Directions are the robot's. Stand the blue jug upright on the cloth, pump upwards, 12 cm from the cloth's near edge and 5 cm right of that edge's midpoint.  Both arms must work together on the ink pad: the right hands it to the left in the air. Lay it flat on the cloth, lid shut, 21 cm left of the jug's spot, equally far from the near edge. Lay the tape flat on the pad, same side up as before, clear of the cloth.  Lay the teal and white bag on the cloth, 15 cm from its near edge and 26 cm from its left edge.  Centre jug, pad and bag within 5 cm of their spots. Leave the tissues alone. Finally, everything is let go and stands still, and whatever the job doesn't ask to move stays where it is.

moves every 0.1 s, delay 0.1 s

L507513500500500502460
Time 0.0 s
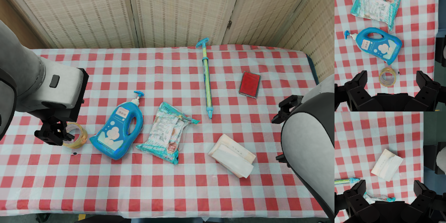C568 R562618278499600497488497401085e551531162 L440613291501600503490503401085e427531172

L514526500500500504460
L519535501500499506463
L517533502500499505472
L515530502500500505482
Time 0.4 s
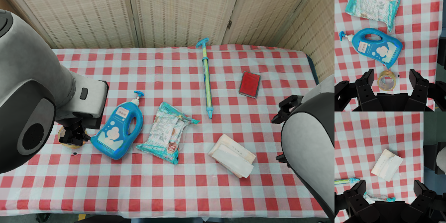C568 R562618278499600497488497401085e551531162 L446625291495600502490502400052e428529176

L515531501500500505492
L517532501501499505500
L517531501501499505500
L516531501500500505500
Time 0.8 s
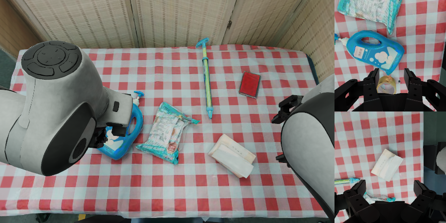C568 R562618278499600497488497401085e551531162 L453638290488599503491502400044e431526184

L517531501500500505500
L516531502500499505500
L516531502501499506500
L515531502500500505500
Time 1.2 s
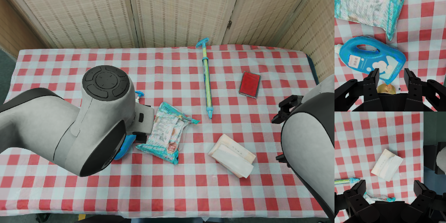C568 R562618278499600497488497401085e551531162 L459651290480598502491501400044e435524197

L516531502500500505500
L514531502500499505500
L513528503501499505500
L509519502501500503500
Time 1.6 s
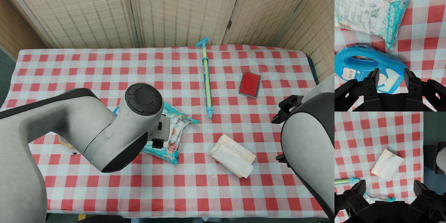C568 R562618278499600497488497401085e551531162 L466664290474596502492500400044e439524212

L506514503500500502500
L505513502500499502500
L506515501500500503500
L505512501
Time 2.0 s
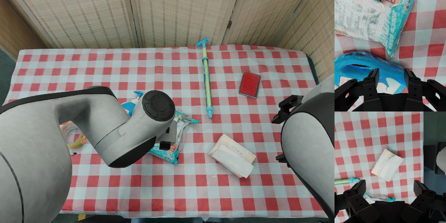C568 R562618278499600497488497401085e551531162 L468670290470595502492500400044e440525221

L503507501
L501506501500499501500
L501508501
L501509501
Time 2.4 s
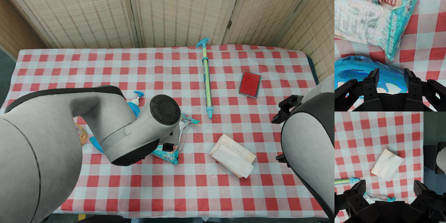C568 R562618278499600497488497401085e551531162 L469673290469595502492500400044e440526226

L501508501500500501500
L500506501
L500503502
L500501501
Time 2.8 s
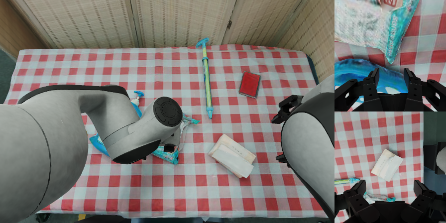C568 R562618278499600497488497401085e551531162 L469675290468595502492500400044e440527230

hold
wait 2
L500514500501500501500
L500527500
L501534501
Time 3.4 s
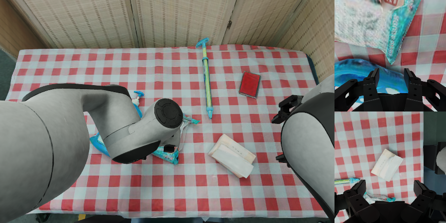C568 R562618278499600497488497401085e551531162 L469680290467594503492500400044e440529234

L500528503
L500515504
L502510501
L501505501500500500460
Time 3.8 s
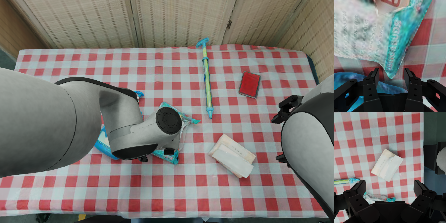C568 R562618278499600497488497401085e551531162 L469688290467595503492500400044e441533245

L500503502500500500460
L500501501500500500460
L500500500500500500469
L500500500500500500479
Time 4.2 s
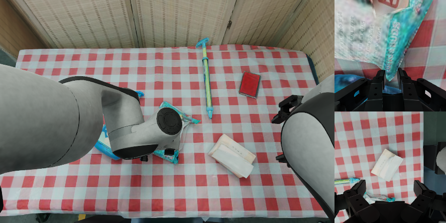C568 R562618278499600497488497401085e551531162 L469689291467594503492500400014e441533245

L500500500500500500487
L500500500500500500487
L500500500500500500487
L500495500
L500490500
L500481500
L500476499
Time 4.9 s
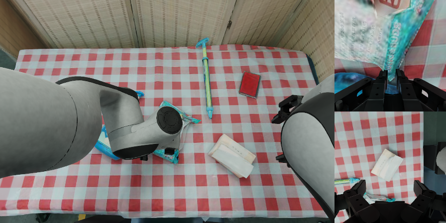C568 R562618278499600497488497401085e551531162 L469684291467594503492501400014e441531240

L499474499
L499475498
L499486499
L500496499
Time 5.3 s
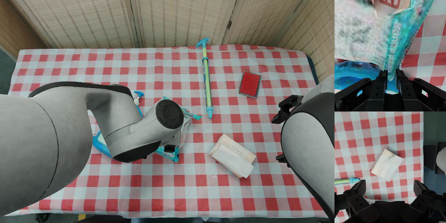C568 R562618278499600497488497401085e551531162 L469676291467594503492501400014e441528233

L500503499
hold
hold
hold
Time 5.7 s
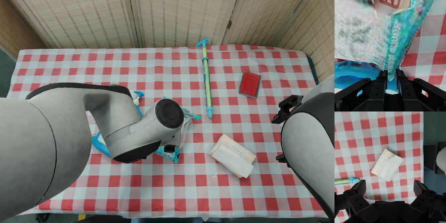C568 R562618278499600497488497401085e551531162 L469677291467594503492500400014e441527229

hold
L500483500500498500490
L500468500500496500490
L495465498500489501490
L491478494500483500490
L487492493498481499490
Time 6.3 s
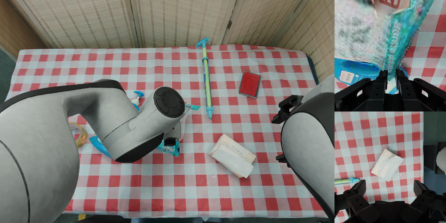C568 R562618278499600497488497401085e551531162 L467665290467594498508501400014e440525220

L484491495499481499490
L482489494500481500490
L484491493500481500490
L483493492499481500490
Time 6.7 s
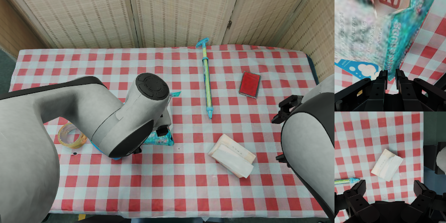C568 R562618278499600497488497401085e551531162 L459662288469594487540501408014e439524215

L482493494499481499490
L482493494500481499490
L482494492500480500490
L483496492500481500490
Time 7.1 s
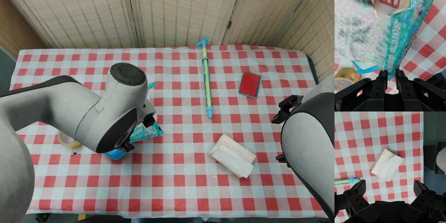C568 R562618278499600497488497401085e551531162 L452660286474594480562501422014e438524212

L483496493500481499490
L482497493500481499490
L481498493499481500490
L483499494500481500490
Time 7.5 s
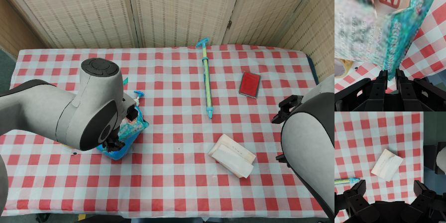C568 R562618278499600497488497401085e551531162 L443659283482594472584501446014e437523209

L483499494500481499490
L482499493500481499490
L482500493500481499490
L483501494500481500490
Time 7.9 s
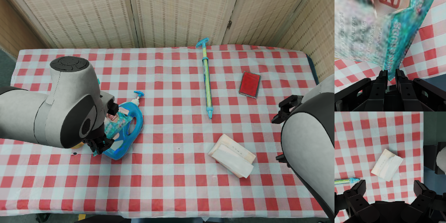C568 R562618278499600497488497401085e551531162 L436659281489594469595500469013e436523208

L483502493500481500490
L483503494500481499490
L483503494500481499490
L483504495501481499490
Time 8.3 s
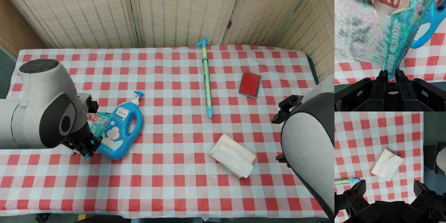C568 R562618278499600497488497401085e551531162 L428660279499594467600500498013e435523208

L483505495501481500490
L483506494500481500490
L483507494500481499490
L485508496501481499490
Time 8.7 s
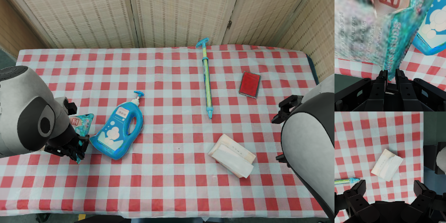C568 R562618278499600497488497401085e551531162 L421662276508594468596501527013e433523209

L484509496501481499490
L485509495500481500490
L485510496500481500490
L485511496500481499490
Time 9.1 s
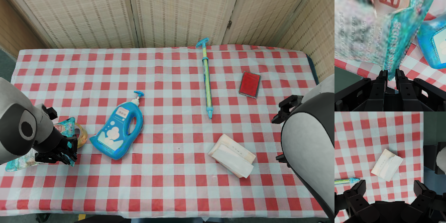C568 R562618278499600497488497401085e551531162 L413666274517595472584501554013e431523211

L486511496500481499490
L485512497501481500490
L486513497501481500490
L491516497501481499490
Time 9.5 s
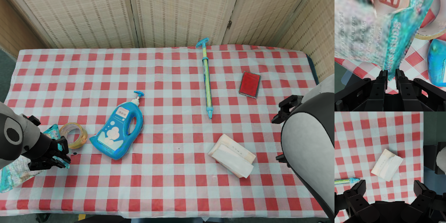C568 R562618278499600497488497401085e551531162 L407671273524595479565501576013e427523215

L493518498500481499490
L498522501500488500490
L500523501500496500490
L501520502
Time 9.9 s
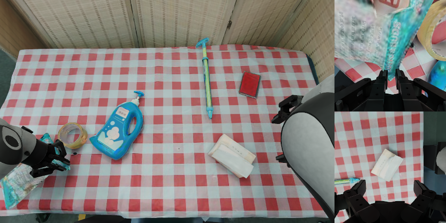C568 R562618278499600497488497401085e551531162 L405680272528595483550501586013e422525222

L501511502
L501508502
L502509501
L502511501
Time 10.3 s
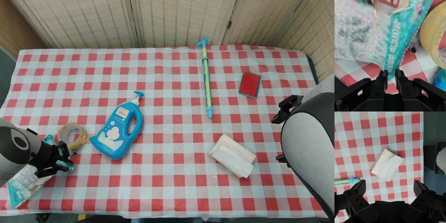C568 R562618278499600497488497401085e551531162 L405684272528595483550501587013e420526227

L501509502
L500505502
L501506501
L501508500
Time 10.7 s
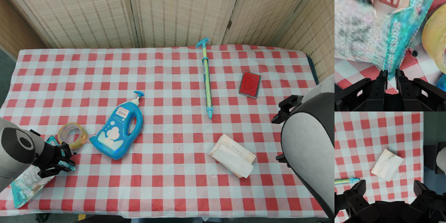C568 R562618278499600497488497401085e551531162 L405687272528595483550501587013e418527231

L501507501
L501504502
L501501502
hold
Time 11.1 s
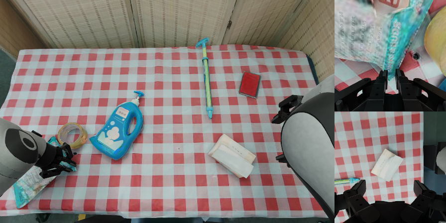C568 R562618278499600497488497401085e551531162 L405688272528595483550501587013e417528233

hold
hold
hold
hold
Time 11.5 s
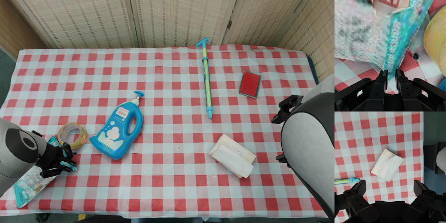C568 R562618278499600497488497401085e551531162 L405688272528595483550500587013e417528233

hold
L500500500500499500529
L500500500500499500529
L500499499500500500529
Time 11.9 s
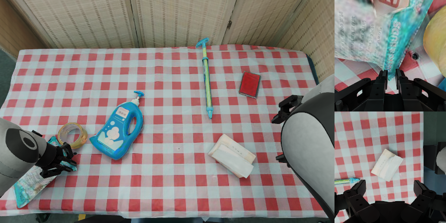C568 R562618278499600497488497401085e551531163 L405688272528595484549500587023e417528233

L500499499500500500520
R503507509500506500500 L500484499500500500510
R505514519500512500500 L500469499
R505516520500511500500 L500467499
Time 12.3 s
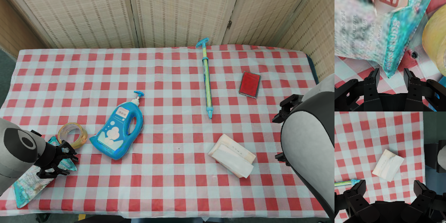C568 R563622282499600497478497403085e551529167 L405681273528595484550499587042e420526227

R505515520500511500500 L503470499499505500493
R505513520501514500500 L505472501499510501493
R505512518500510500500 L504473503500508501500
R505516521500511500500 L513480508500509501500
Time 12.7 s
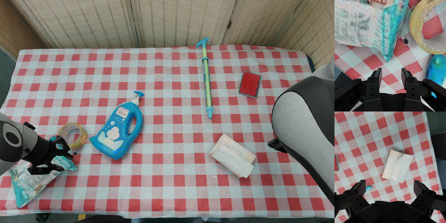C568 R565627289498600497464497407085e551526178 L407670274526595482558499582035e426524217

R506517525500516500500 L522490511499513500500
R508521529500518500500 L529491519499515501500
R507523530500517500500 L527489520499514501500
R507520529500517499500 L525492517499513501500
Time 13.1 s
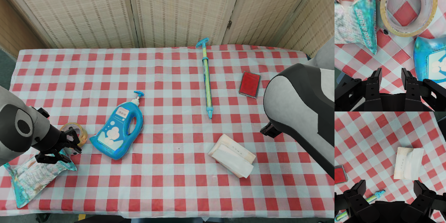C568 R569636301498600498439497421085e553523195 L419666282521595476575500566035e430523215

R507519527500517499500 L526494518500514500500
R508520528500517499500 L527496519500515500500
R509521529500517499500 L526496519500514501500
R509521528500517499500 L526496519499514501500
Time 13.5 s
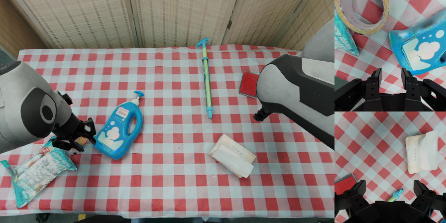C568 R572644311498600499422498437085e555524208 L430664289516595473587499550035e431524219

R508521529500517499500 L526496519499514501500
R508521528500517499500 L525496519500515501500
R508521529500517500500 L525496519500515501500
R509521529500517500500 L526495518500514501500
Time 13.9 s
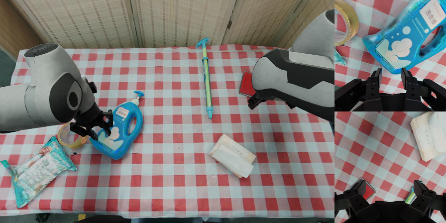C568 R575653322498600499409498460085e559528223 L442663297509595471596499529035e432525225

R509520528500517499500 L526495520500514501500
R509521528500517499500 L525497520500514501500
R508521528500517499500 L525498520499514501500
R509522529500517499500 L525499520500515501500
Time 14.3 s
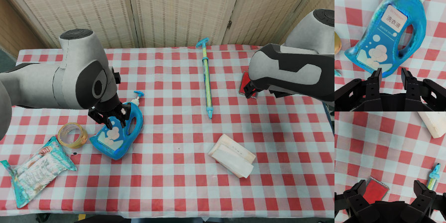C568 R579663335499600500401499488085e563535238 L456662306502595470600499505035e433528233

R508521529500517499500 L525500520500515501500
R507521528499517499500 L525504519500514501500
R508521526499517499500 L524507518500513501500
R505513516500510500500 L513505512500508501500
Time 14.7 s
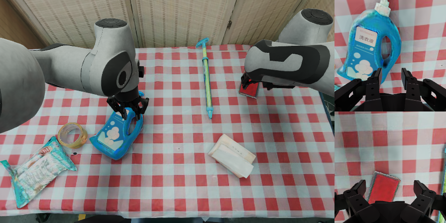C568 R582671345500600500401500511085e564541247 L466663313497596471599499486035e434530241

R504511513500508500500 L503510504500506501500
R503510512500509500500 L497514501500506501500
R504514515499509499500 L499518501500505501500
R502512511499507500500 L501513502500504501500
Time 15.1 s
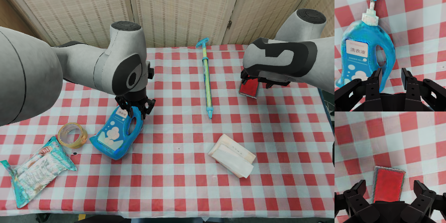C568 R583676350500600500403500523085e564546253 L468669314494595470597499477035e435533246

R502508507500505500500 L498507502
R502506504500505500500 L497506501
R502509503500505500500 L497508500
R500509504500504500500 L497507500
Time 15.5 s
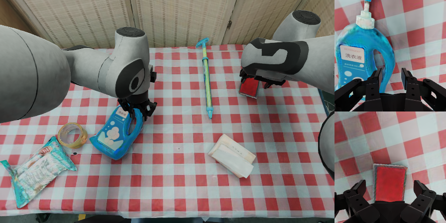C568 R584679352500600499405500531085e564549256 L468673314493595470597499476035e435535249

R501507504500503500500 L498505500
R501505504500503500500 L497504500
R500505502 L498503500
R500505501500502500500 L497501501
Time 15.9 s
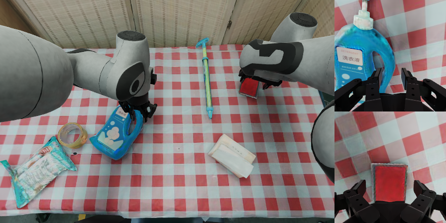C568 R584681353500600499406500534085e564551258 L468675313493595470597499476035e435535250

R500503501 L497500501
L497500501
L498499501
L498499501
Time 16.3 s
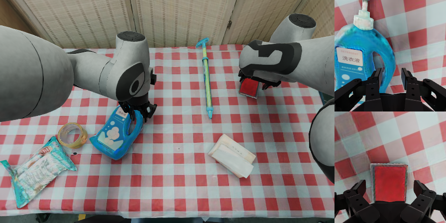C568 R584682353500600500406500535085e564552258 L468675313493595470597499476035e435536250

L498499501
L498500501
L498500500
L498500500
hold
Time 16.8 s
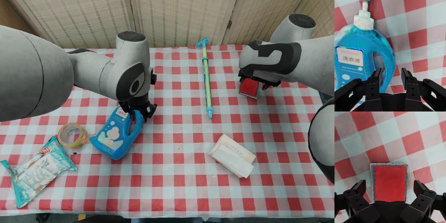C568 R584682353500600499407500535085e564552258 L468675314493595471597500476035e435536251

L498499500
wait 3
L497513497
L495526493501499500500
L496534491
L497530493
R500512501 L499517497
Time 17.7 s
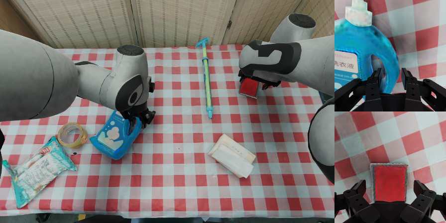C568 R584682353500600499406500535085e564553259 L466686310493596471597500477035e435538255

R500523502 L499511498
R501526502 L498507498500500500465
R501520501 L498504499500500500465
R500509501 L498503500500500500469
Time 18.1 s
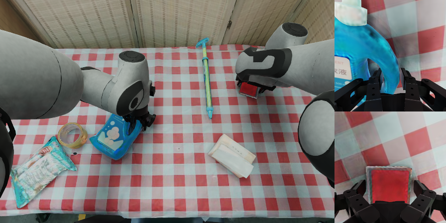C568 R584691353500600499406500535085e565557262 L466688310493596471597500476024e436540256

R500506501 L499502500500500500476
R500504501 L499502500500500500479
L499502500500500500479
R500500501500501499460 L499502500500500500479
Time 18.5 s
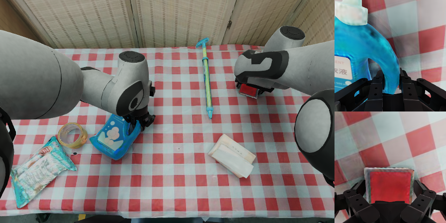C568 R584693353500600499407500536083e565558263 L466688309493596472597500476021e436540256

R500500500500501499460 L499502500
R499500500500500500460 L499497500
R500501499500500500460 L499491500
R500495499500500500460 L499481500503503498490
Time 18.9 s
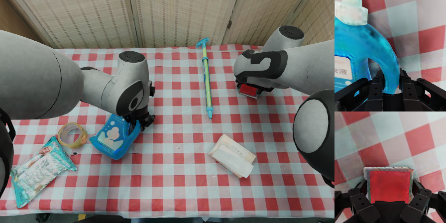C568 R584693354500600499407500536075e564557263 L466687310493596472597500475021e435537253

R500490499500500500460 L500471500506507496490
R497477498501494500490 L505469496509510493490
R495470496502487499490 L509473492510512491490
R485469491502483499490 L512478490510513489490
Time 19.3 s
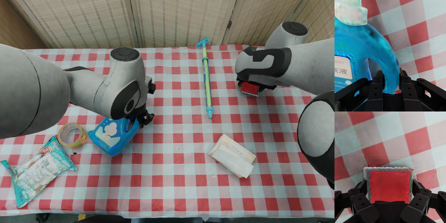C568 R583685354501600501404500527075e564553260 L468677309499599484592495462021e436532243

R477473487502482500490 L512477489510513489490
R473477486503482500490 L513477489510512489490
R475478486504482500490 L515477488510512489490
R475481485503482500490 L515479486508513488490
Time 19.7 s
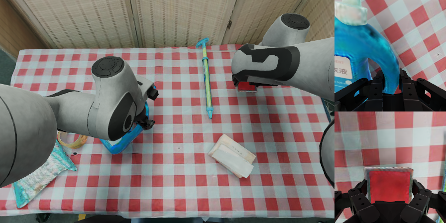C568 R571673348500600505400500496075e561543250 L475667304514599498580487441021e438526226

R473482486503482500490 L515480486508513487490
R472483487503483500490 L516481485508513486490
R472485485503483500490 L516481484507513486490
R472487484503482501490 L515482483506513486490
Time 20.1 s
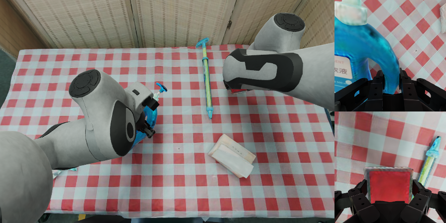C568 R561667344498600508404500473075e559538243 L480661297531595503566481427021e439524214

R472487485503482501490 L514482484506513485490
R471488485503483502490 L514483482506512485490
R470488485502483502490 L513484480505512485490
R469491485502482502490 L512484480504513485490
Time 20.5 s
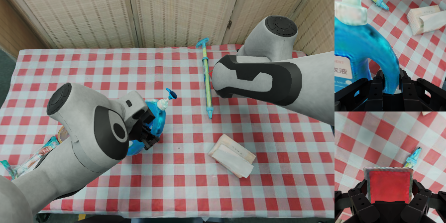C568 R546662337493599511417500445075e556533236 L487654288553585500543474413021e437523203

R470491485502482502490 L511484480503513485490
R469493484503483502490 L510486479502513485490
R469494484503483502490 L510486478502513485490
R469496484502483502490 L508488477501513484490
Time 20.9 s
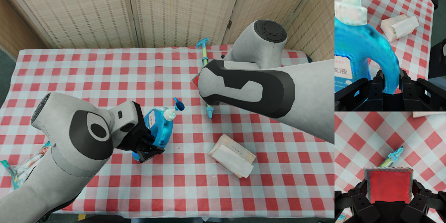C568 R535660332488599511432500427075e554531231 L490650279567574491522470407021e434524199

R469497485502483502490 L506489477501512484490
R470498485502482502490 L505490475500512484490
R469499484502482503490 L505492475499513485490
R468501484501483503490 L503494475497514485490
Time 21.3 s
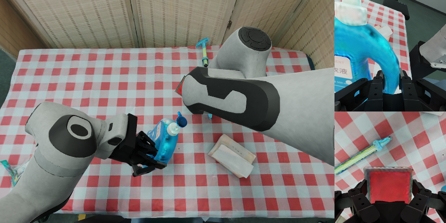C568 R521659326482598509454500411075e552529228 L492646267578558477496467406021e432523202

R469502485501483503490 L500496477497513485490
R469504485501482502490 L499497477497513485490
R469505485501482503490 L499498476496513485490
R469508485500483503490 L498502477495513486490
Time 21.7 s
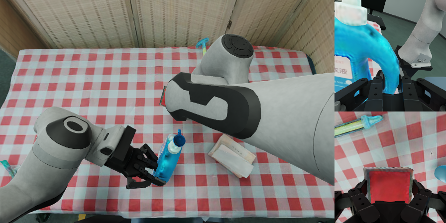C568 R507660320476597505480500402075e550529229 L492646256582539458471465411021e432524215

R469508485500483503490 L496506480494513486490
R470509487500482503490 L497511489495510489490
R471509488500483503490 L500511499497506492490
R483506493500491502490 L501506504500502496490
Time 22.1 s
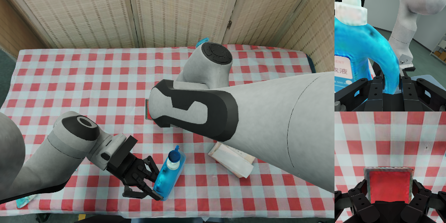C568 R495664314471596498506500400075e549531232 L491652250579524444454464419021e433527232

R486505494500493501490 L500500502
R486505493500490501490 L500500501
R483507492500490501490 L500501501
R488505496500493501490 L500501501
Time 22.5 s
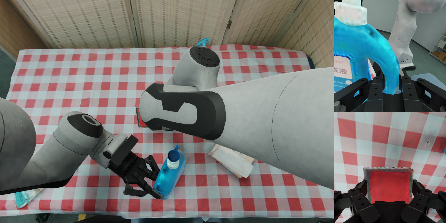C568 R488667311470595494519499402075e548532235 L491652250579523444453465419021e433529237

R493504497500495500490
R493503497500495500490
R493504497500496500490
R494503498500496501490
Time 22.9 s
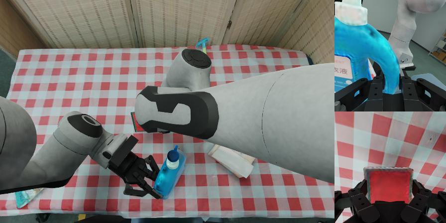C568 R485668309470595492525499403075e548534237 L491652250579523444453465419021e433529237

R495503498500496501490
R495503498500497500490
R496502498
R497502498500498500490
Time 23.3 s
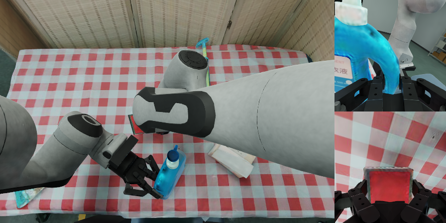C568 R483670308469595490530500404075e548535239 L491652250579523444453465419021e433529237

hold
hold
hold
hold
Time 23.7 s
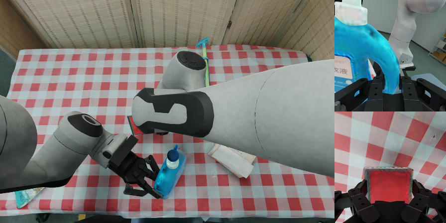C568 R483670308469595490531500405075e548535239 L491653250579523444453465419021e433529237

hold
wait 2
L500503500
L500506500
L500506500500500501515
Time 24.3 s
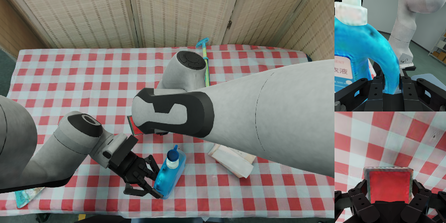C568 R483670308469595490531500405075e548535239 L491653250580522444452465419021e433529238

L500506500500500501515
L500506499500500502515
L500502499499500500508
L489496508
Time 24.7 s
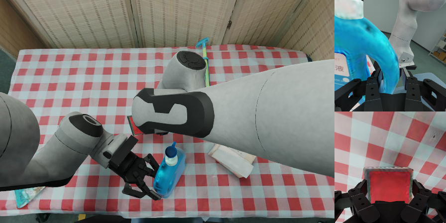C568 R483670308469595490531500405075e548535239 L491654251580523444453465419036e432530239

L478493516
L470490520502498503500
L471490518503497505500
L481492517507494509540
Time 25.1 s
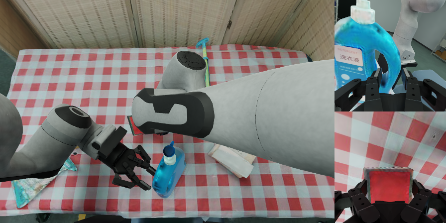C568 R483670308469595490531500405075e548535239 L480652260581530449459467415038e430528234

L487496521509491512540
L491498522509490514540
L493498522508490514536
L493499524508490514527
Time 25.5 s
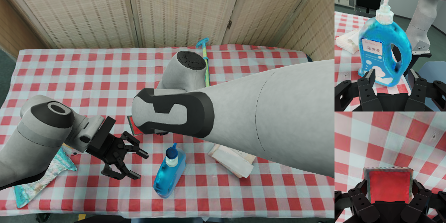C568 R483670308469595490531500405075e548535239 L476651270579550465476472407067e429524221

L493499524507490514518
L493499523507490515509
L493499524507490515500
L494499523506490515500
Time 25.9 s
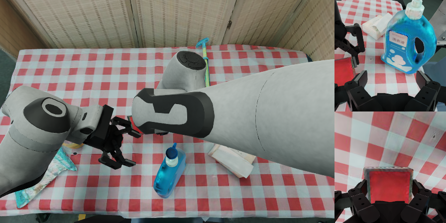C568 R483670308469595490531500405075e548535239 L472651282570569483496481402085e430523209

L493500524505490515500
L494502525504490516500
L494502523503490516500
L497501512502495510500
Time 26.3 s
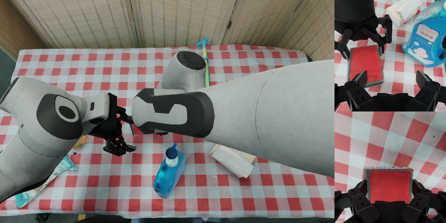C568 R483670308469595490531500405075e548535239 L469652294554584499515490402085e432523204

L497501510501496508500
L494502512501494508500
L495502514501494510500
L498502508500496507500
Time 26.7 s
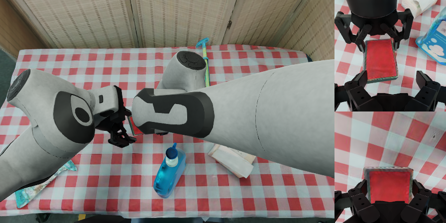C568 R483670308469595490531500405075e548535239 L468652299543590505523495403085e434523205

L498504506500497506500
L499506504500497505500
L500507503500497505500
L500506503500497505500
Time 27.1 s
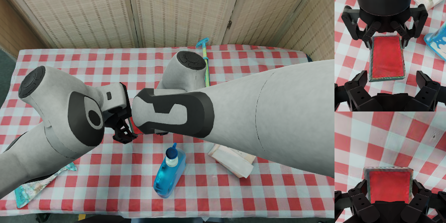C568 R483670308469595490531500405075e548535239 L467654302535593509528498404085e435523208

L499505504500497505500
L499504502499498504500
L500503500
L500502499499499502500
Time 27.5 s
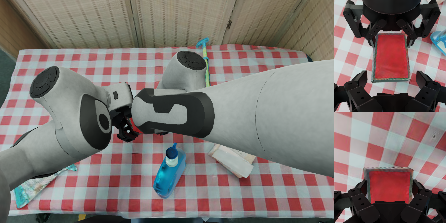C568 R483670308469595490531500405075e548535239 L467656304531595509530499405085e436523209

L500502498
L500502498
L499501498
L499501498
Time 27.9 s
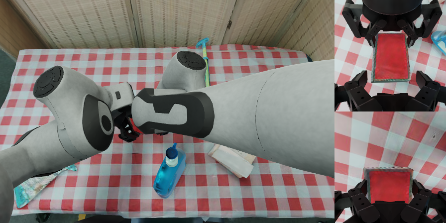C568 R483670308469595490531500405075e548535239 L467656303530595509531500405085e436523210

hold
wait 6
L502505501
L503509502501500501500
L504512503
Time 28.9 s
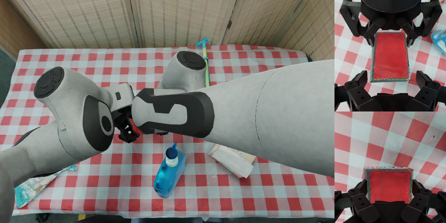C568 R483670308469595490531500405075e548535239 L468658303529595509531500405085e436523211

L504509502
L504506502
L502504502501500500500
L503505502
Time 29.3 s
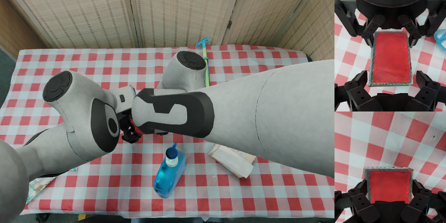C568 R483670308469595490531500405075e548535239 L469661304528595510531501405085e437524215

L503506501
L503507501
L502504501
L501501501
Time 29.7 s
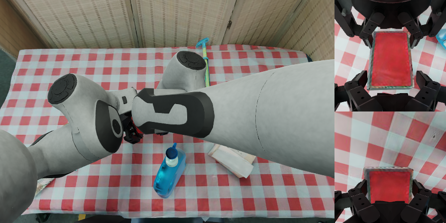C568 R483670308469595490531500405075e548535239 L469663304528595510531501405085e437524217

L501500501501500500460
L501500501501500500460
L501500500500500500460
L501500500500500500460
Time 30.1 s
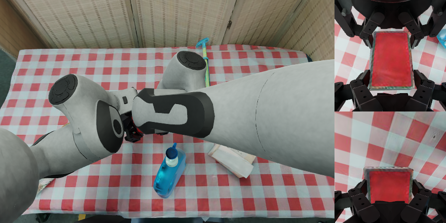C568 R483670308469595490531500405075e548535239 L469663304528595510531501405074e437524218

L501500500500500500460
L501500500500500500460
hold
hold
R500499500500500500514
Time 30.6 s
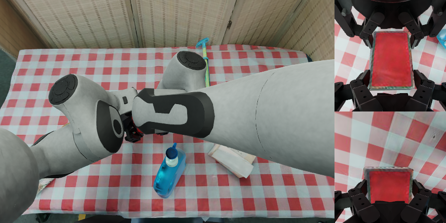C568 R483670308469595490531500405075e548535239 L469663304528595510531501405074e437524218

R500499500500500500510
R500499500500500500510
R500499501
R511489505 L498501501
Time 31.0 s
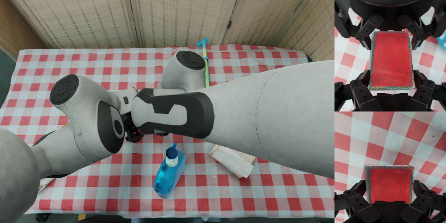C568 R483670308469595490531500405085e548534237 L470663304528595510531501405074e437524218

R520478508
R518478506
R515479504 L488503498501504498490
R515480505 L477506496501507496490
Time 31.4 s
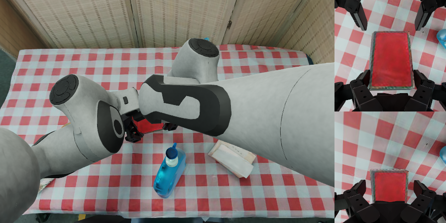C568 R489662310470595490531500405085e549531232 L469663304528595510529502404074e437524218

R519479506 L477507495500505496490
R510489503 L479507492501506496490
L478508488501508495490
R498504500 L469511483501508494490
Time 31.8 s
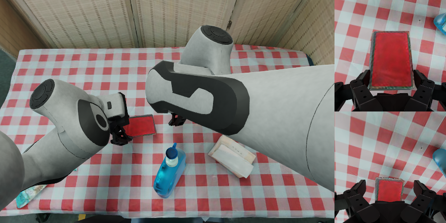C568 R493656312469595489531499405085e549529228 L458667300535593508519501402074e434524219

R501501502 L469510484501509494490
L475510482501509494490
L476511479500509494490
L476511477500509494490
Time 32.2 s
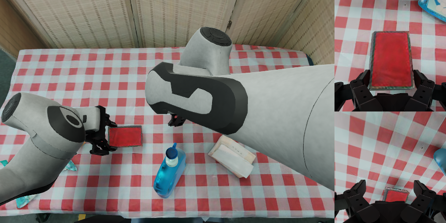C568 R494656312469595490531500405085e549529228 L446672293543590503506501400074e431524221

L479511476500509494490
L481511474500508495490
L483512472499509495490
L485512470499509495490
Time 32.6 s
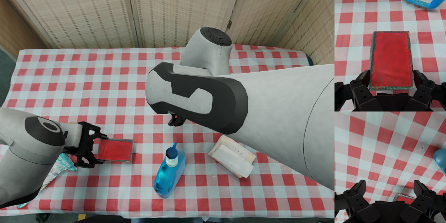C568 R494656312469595490531500405085e549529229 L438677282550587497493501400074e427525224

L487512470499509494490
L489512470499508495490
L491511474499507495490
L494508482500506497490
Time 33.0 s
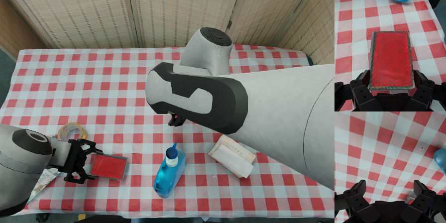C568 R494656312469595490531500405085e549529229 L432682269555583489480500402074e424526228

L497509487500505497490
L499510489499504498490
L499511489499503497490
L498508493500503498490
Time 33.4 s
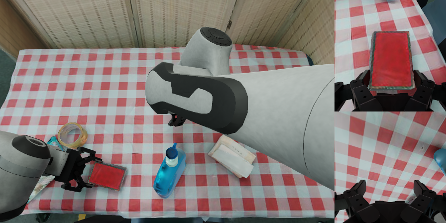C568 R494656312469595490531500405085e549529229 L431686264557581485474500403074e422527233

L499503497
L501503499
L501506500
L501508500500501499490
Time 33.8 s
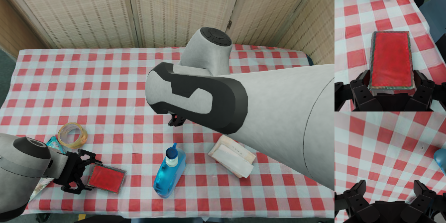C568 R494656312469595490531500405085e549529229 L431688263557580484473500404074e421529236

L501508501
L501506502
L501505501
L501503500
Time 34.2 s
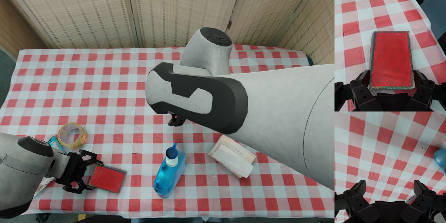C568 R494656312469595490531500405085e549529229 L431690264558580483472500404074e420530240

hold
hold
hold
L501500500500500500514
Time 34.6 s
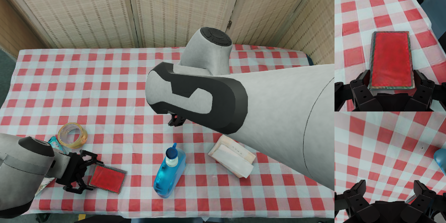C568 R494656312469595490531500405085e549529229 L431691264558580484472500404074e420531240

L500500500500500500511
L500500500500500500511
L500499500500500500505
L491487503500499501500
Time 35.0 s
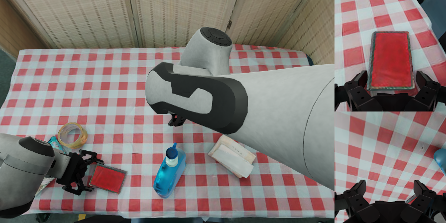C568 R494656312469595490531500405085e549529229 L431691264558580484472500404085e420530238

L482475505501498503500
L489473514502494508460
L504481518503490513460
L517491523502490517460
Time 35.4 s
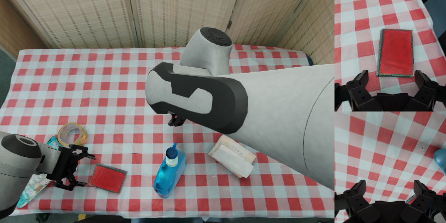C568 R494656312469595490531500405085e549529229 L427682270550586491481500402072e423526227

L517492526502489517468
L512491528502489516477
L510492527501489516487
L508491527500489516500
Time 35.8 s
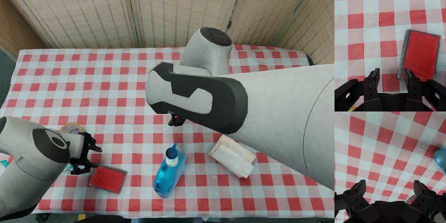C568 R494656312469595490531500405085e549529229 L433679282528596500498500400039e430524221

L505489528499489516500
L495487527498489517500
L487486525497489517500
L476485520497488518500
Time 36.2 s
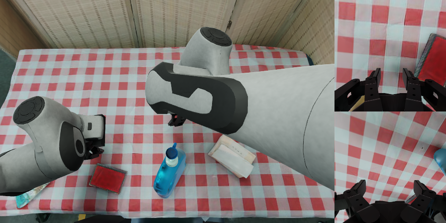C568 R494656312469595490531500405085e549529229 L433675293506600501513500401039e432524221

L470484515496488519500
L465487505495488519500
L465490500495489518500
L468493495495490516500
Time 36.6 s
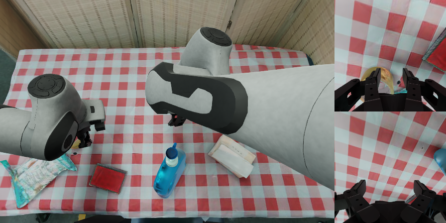C568 R494656312469595490531500405085e549529229 L420670296481598493530499405039e432524221

L472495495496491514500
L479497496497493510500
L483500496497494508500
L485501495496495507500
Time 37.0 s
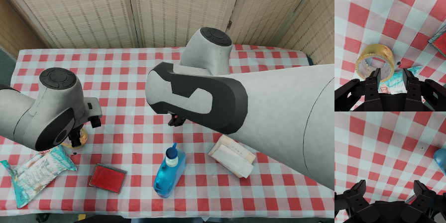C568 R494656312469595490531500405085e549529229 L411669294468594485541500409039e430525223

L487501496497496507500
L489500497498497506500
L490500496498497505500
L493500498499498503500
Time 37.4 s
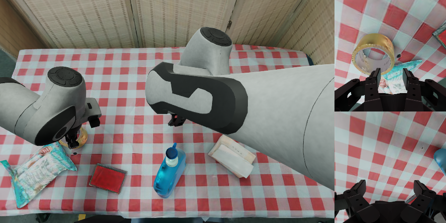C568 R494656312469595490531500405085e549529229 L407670292462590480546499411039e429525226

L496502500499498503500
L497505499499498504500
L497507499498498504500
L498505500499498503500
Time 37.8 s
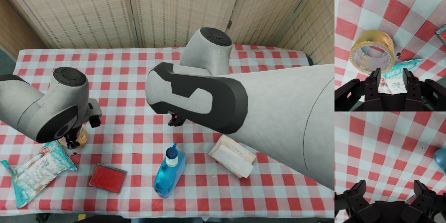C568 R494656312469595490531500405085e549529229 L407672292460588477549499413039e428526229

L497500500
L497497500
L498497499
L498497499
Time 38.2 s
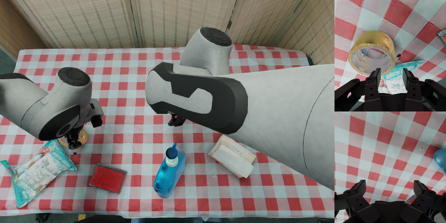C568 R494656312469595490531500405085e549529229 L407673292459588476549499413039e427527231

L498498499
L498498499
L498498499
L498498499
L498498499
L498498500
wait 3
L498513499
L498526499
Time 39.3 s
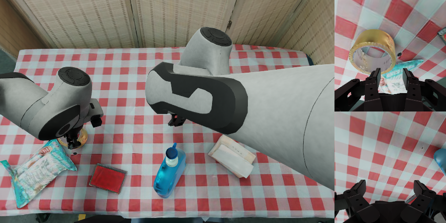C568 R494656312469595490531500405085e549529229 L406673292458588477549500413039e426528233

L499533500
L499528502
L499515503
L501511501
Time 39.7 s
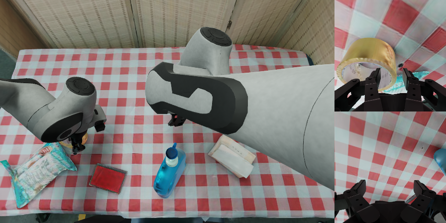C568 R494656312469595490531500405085e549529229 L406684292458588476549500413039e422531242

L500506501500500500461
L499503502500500500461
L500501502500500500464
L500500501500500500474
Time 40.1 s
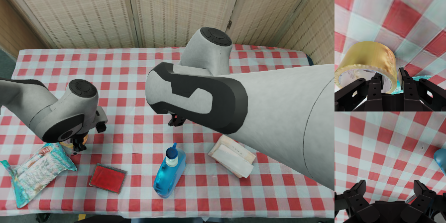C568 R494656312469595490531500405085e549529229 L406685292458588476549500413017e421532244

L500501500500500500484
L500501500500500500486
L500501500500500500486
L500501500500500500486
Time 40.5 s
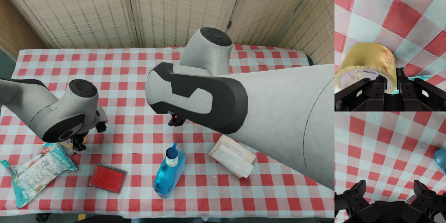C568 R494656312469595490531500405085e549529229 L406685292458588476549500413014e422531242

L500496500
L500491500
L500481500
L501475500
L501474499
L501476499
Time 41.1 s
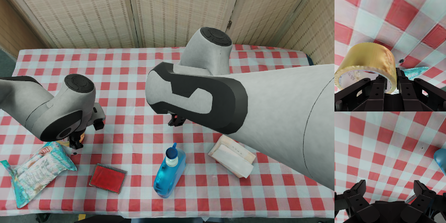C568 R494656312469595490531500405085e549529229 L405675292457587477549500413014e425528235

L501486499
L501495499
L501502499
hold
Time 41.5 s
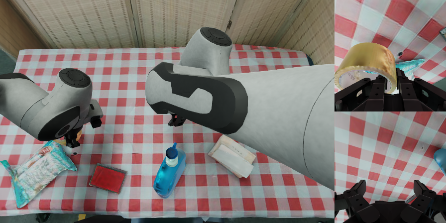C568 R494656312469595490531500405085e549529229 L406673292458587476549500413014e427527232

hold
hold
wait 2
L508493495500492499490
L515485490500483499490
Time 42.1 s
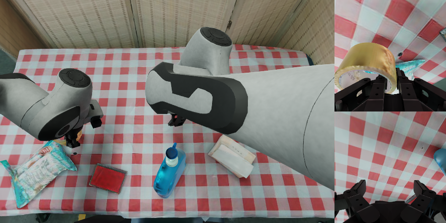C568 R494656312469595490531500405085e549529229 L406673292460588475553500415014e427526231

L521483486500481500490
L525487485500481500490
L526495482500481500490
L524495483500481500490
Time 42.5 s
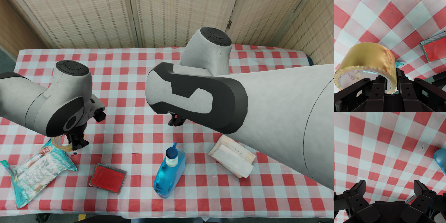C568 R494656312469595490531500405085e549529229 L417668285470588463578500437014e431525226

L524495483500481500490
L526496482500481499490
L526499482500481500490
L525500483500481500490
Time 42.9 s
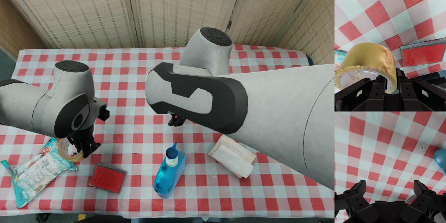C568 R494656312469595490531500405085e549529229 L427667278483588456593500463014e433525223

L525502483500481500490
L525503483500481500490
L524506483501481500490
L525508485501481500490
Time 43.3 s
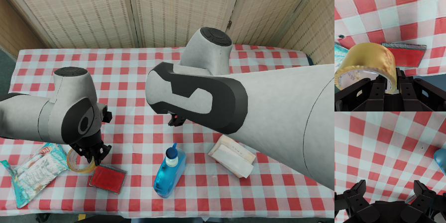C568 R494656312469595490531500405085e549529229 L438669271496588453600500491014e434524221

L523511484501481499490
L523512485501481500490
L522515486501481500490
L521517487501481500490
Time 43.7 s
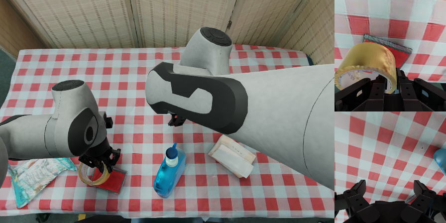C568 R494656312469595490531500405085e549529229 L446674266508589454599500517014e434524222

L513520492501485500490
L505520496500489500490
L502515500500494500490
L500511501
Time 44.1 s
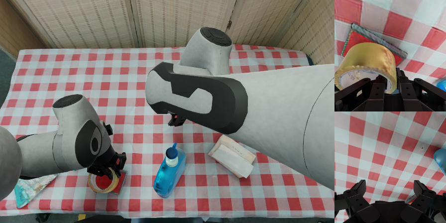C568 R494656312469595490531500405085e549529229 L449682263516589457594500534014e433525227

L500505501
hold
L500500500500501500523
L500500500500501500523
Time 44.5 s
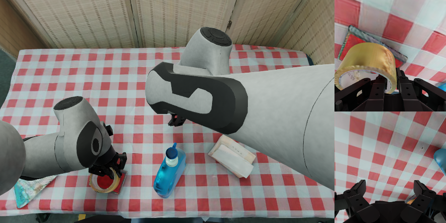C568 R494656312469595490531500405085e549529229 L449682264516589457594499534019e433526229

L499500500500500500523
L499500499500500500514
L500488499500500500505
L500476499
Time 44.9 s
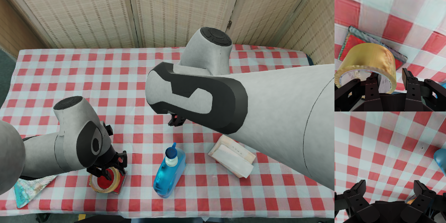C568 R494656312469595490531500405085e549529229 L449682264516589457594499534038e434525225

L500462499500500500540
L500459498500500500540
L501463498500500500540
L500468498500500500535
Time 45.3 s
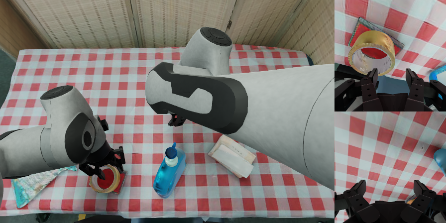C568 R494656312469595490531500405085e549529229 L449666264516589457594499534059e438524210

L501483498499500500526
L500495499499500500517
L500503499500500500508
hold
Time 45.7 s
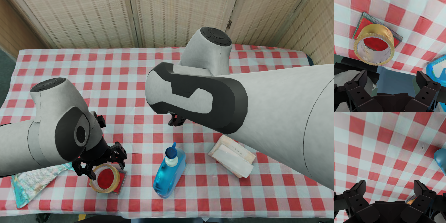C568 R494656312469595490531500405085e549529229 L449662264516589457594500534085e439524203

hold
hold
hold
hold
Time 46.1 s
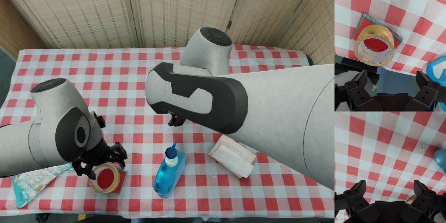C568 R494656312469595490531500405085e549529229 L449662264516589457594500534085e439524203

hold
hold
hold
hold
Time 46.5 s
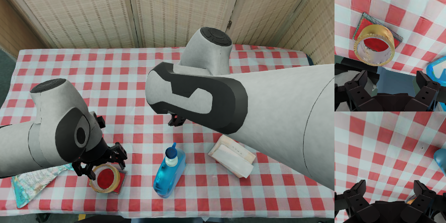C568 R494656312469595490531500405085e549529229 L449662263516589457594500534085e439524203

hold
hold
hold
hold
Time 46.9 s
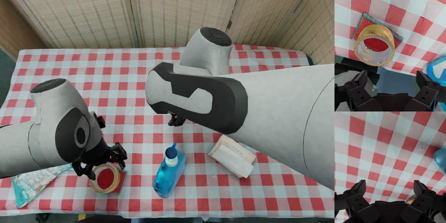C568 R494656312469595490531500405085e549529229 L449662263516589457594500534085e439524203

hold
hold
hold
hold
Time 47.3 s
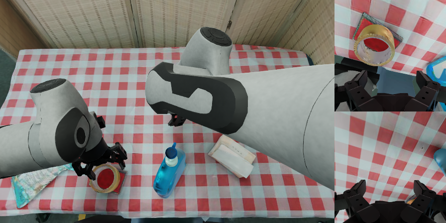C568 R494656312469595490531500405085e549529229 L449662263516589457594500534085e439524203

done
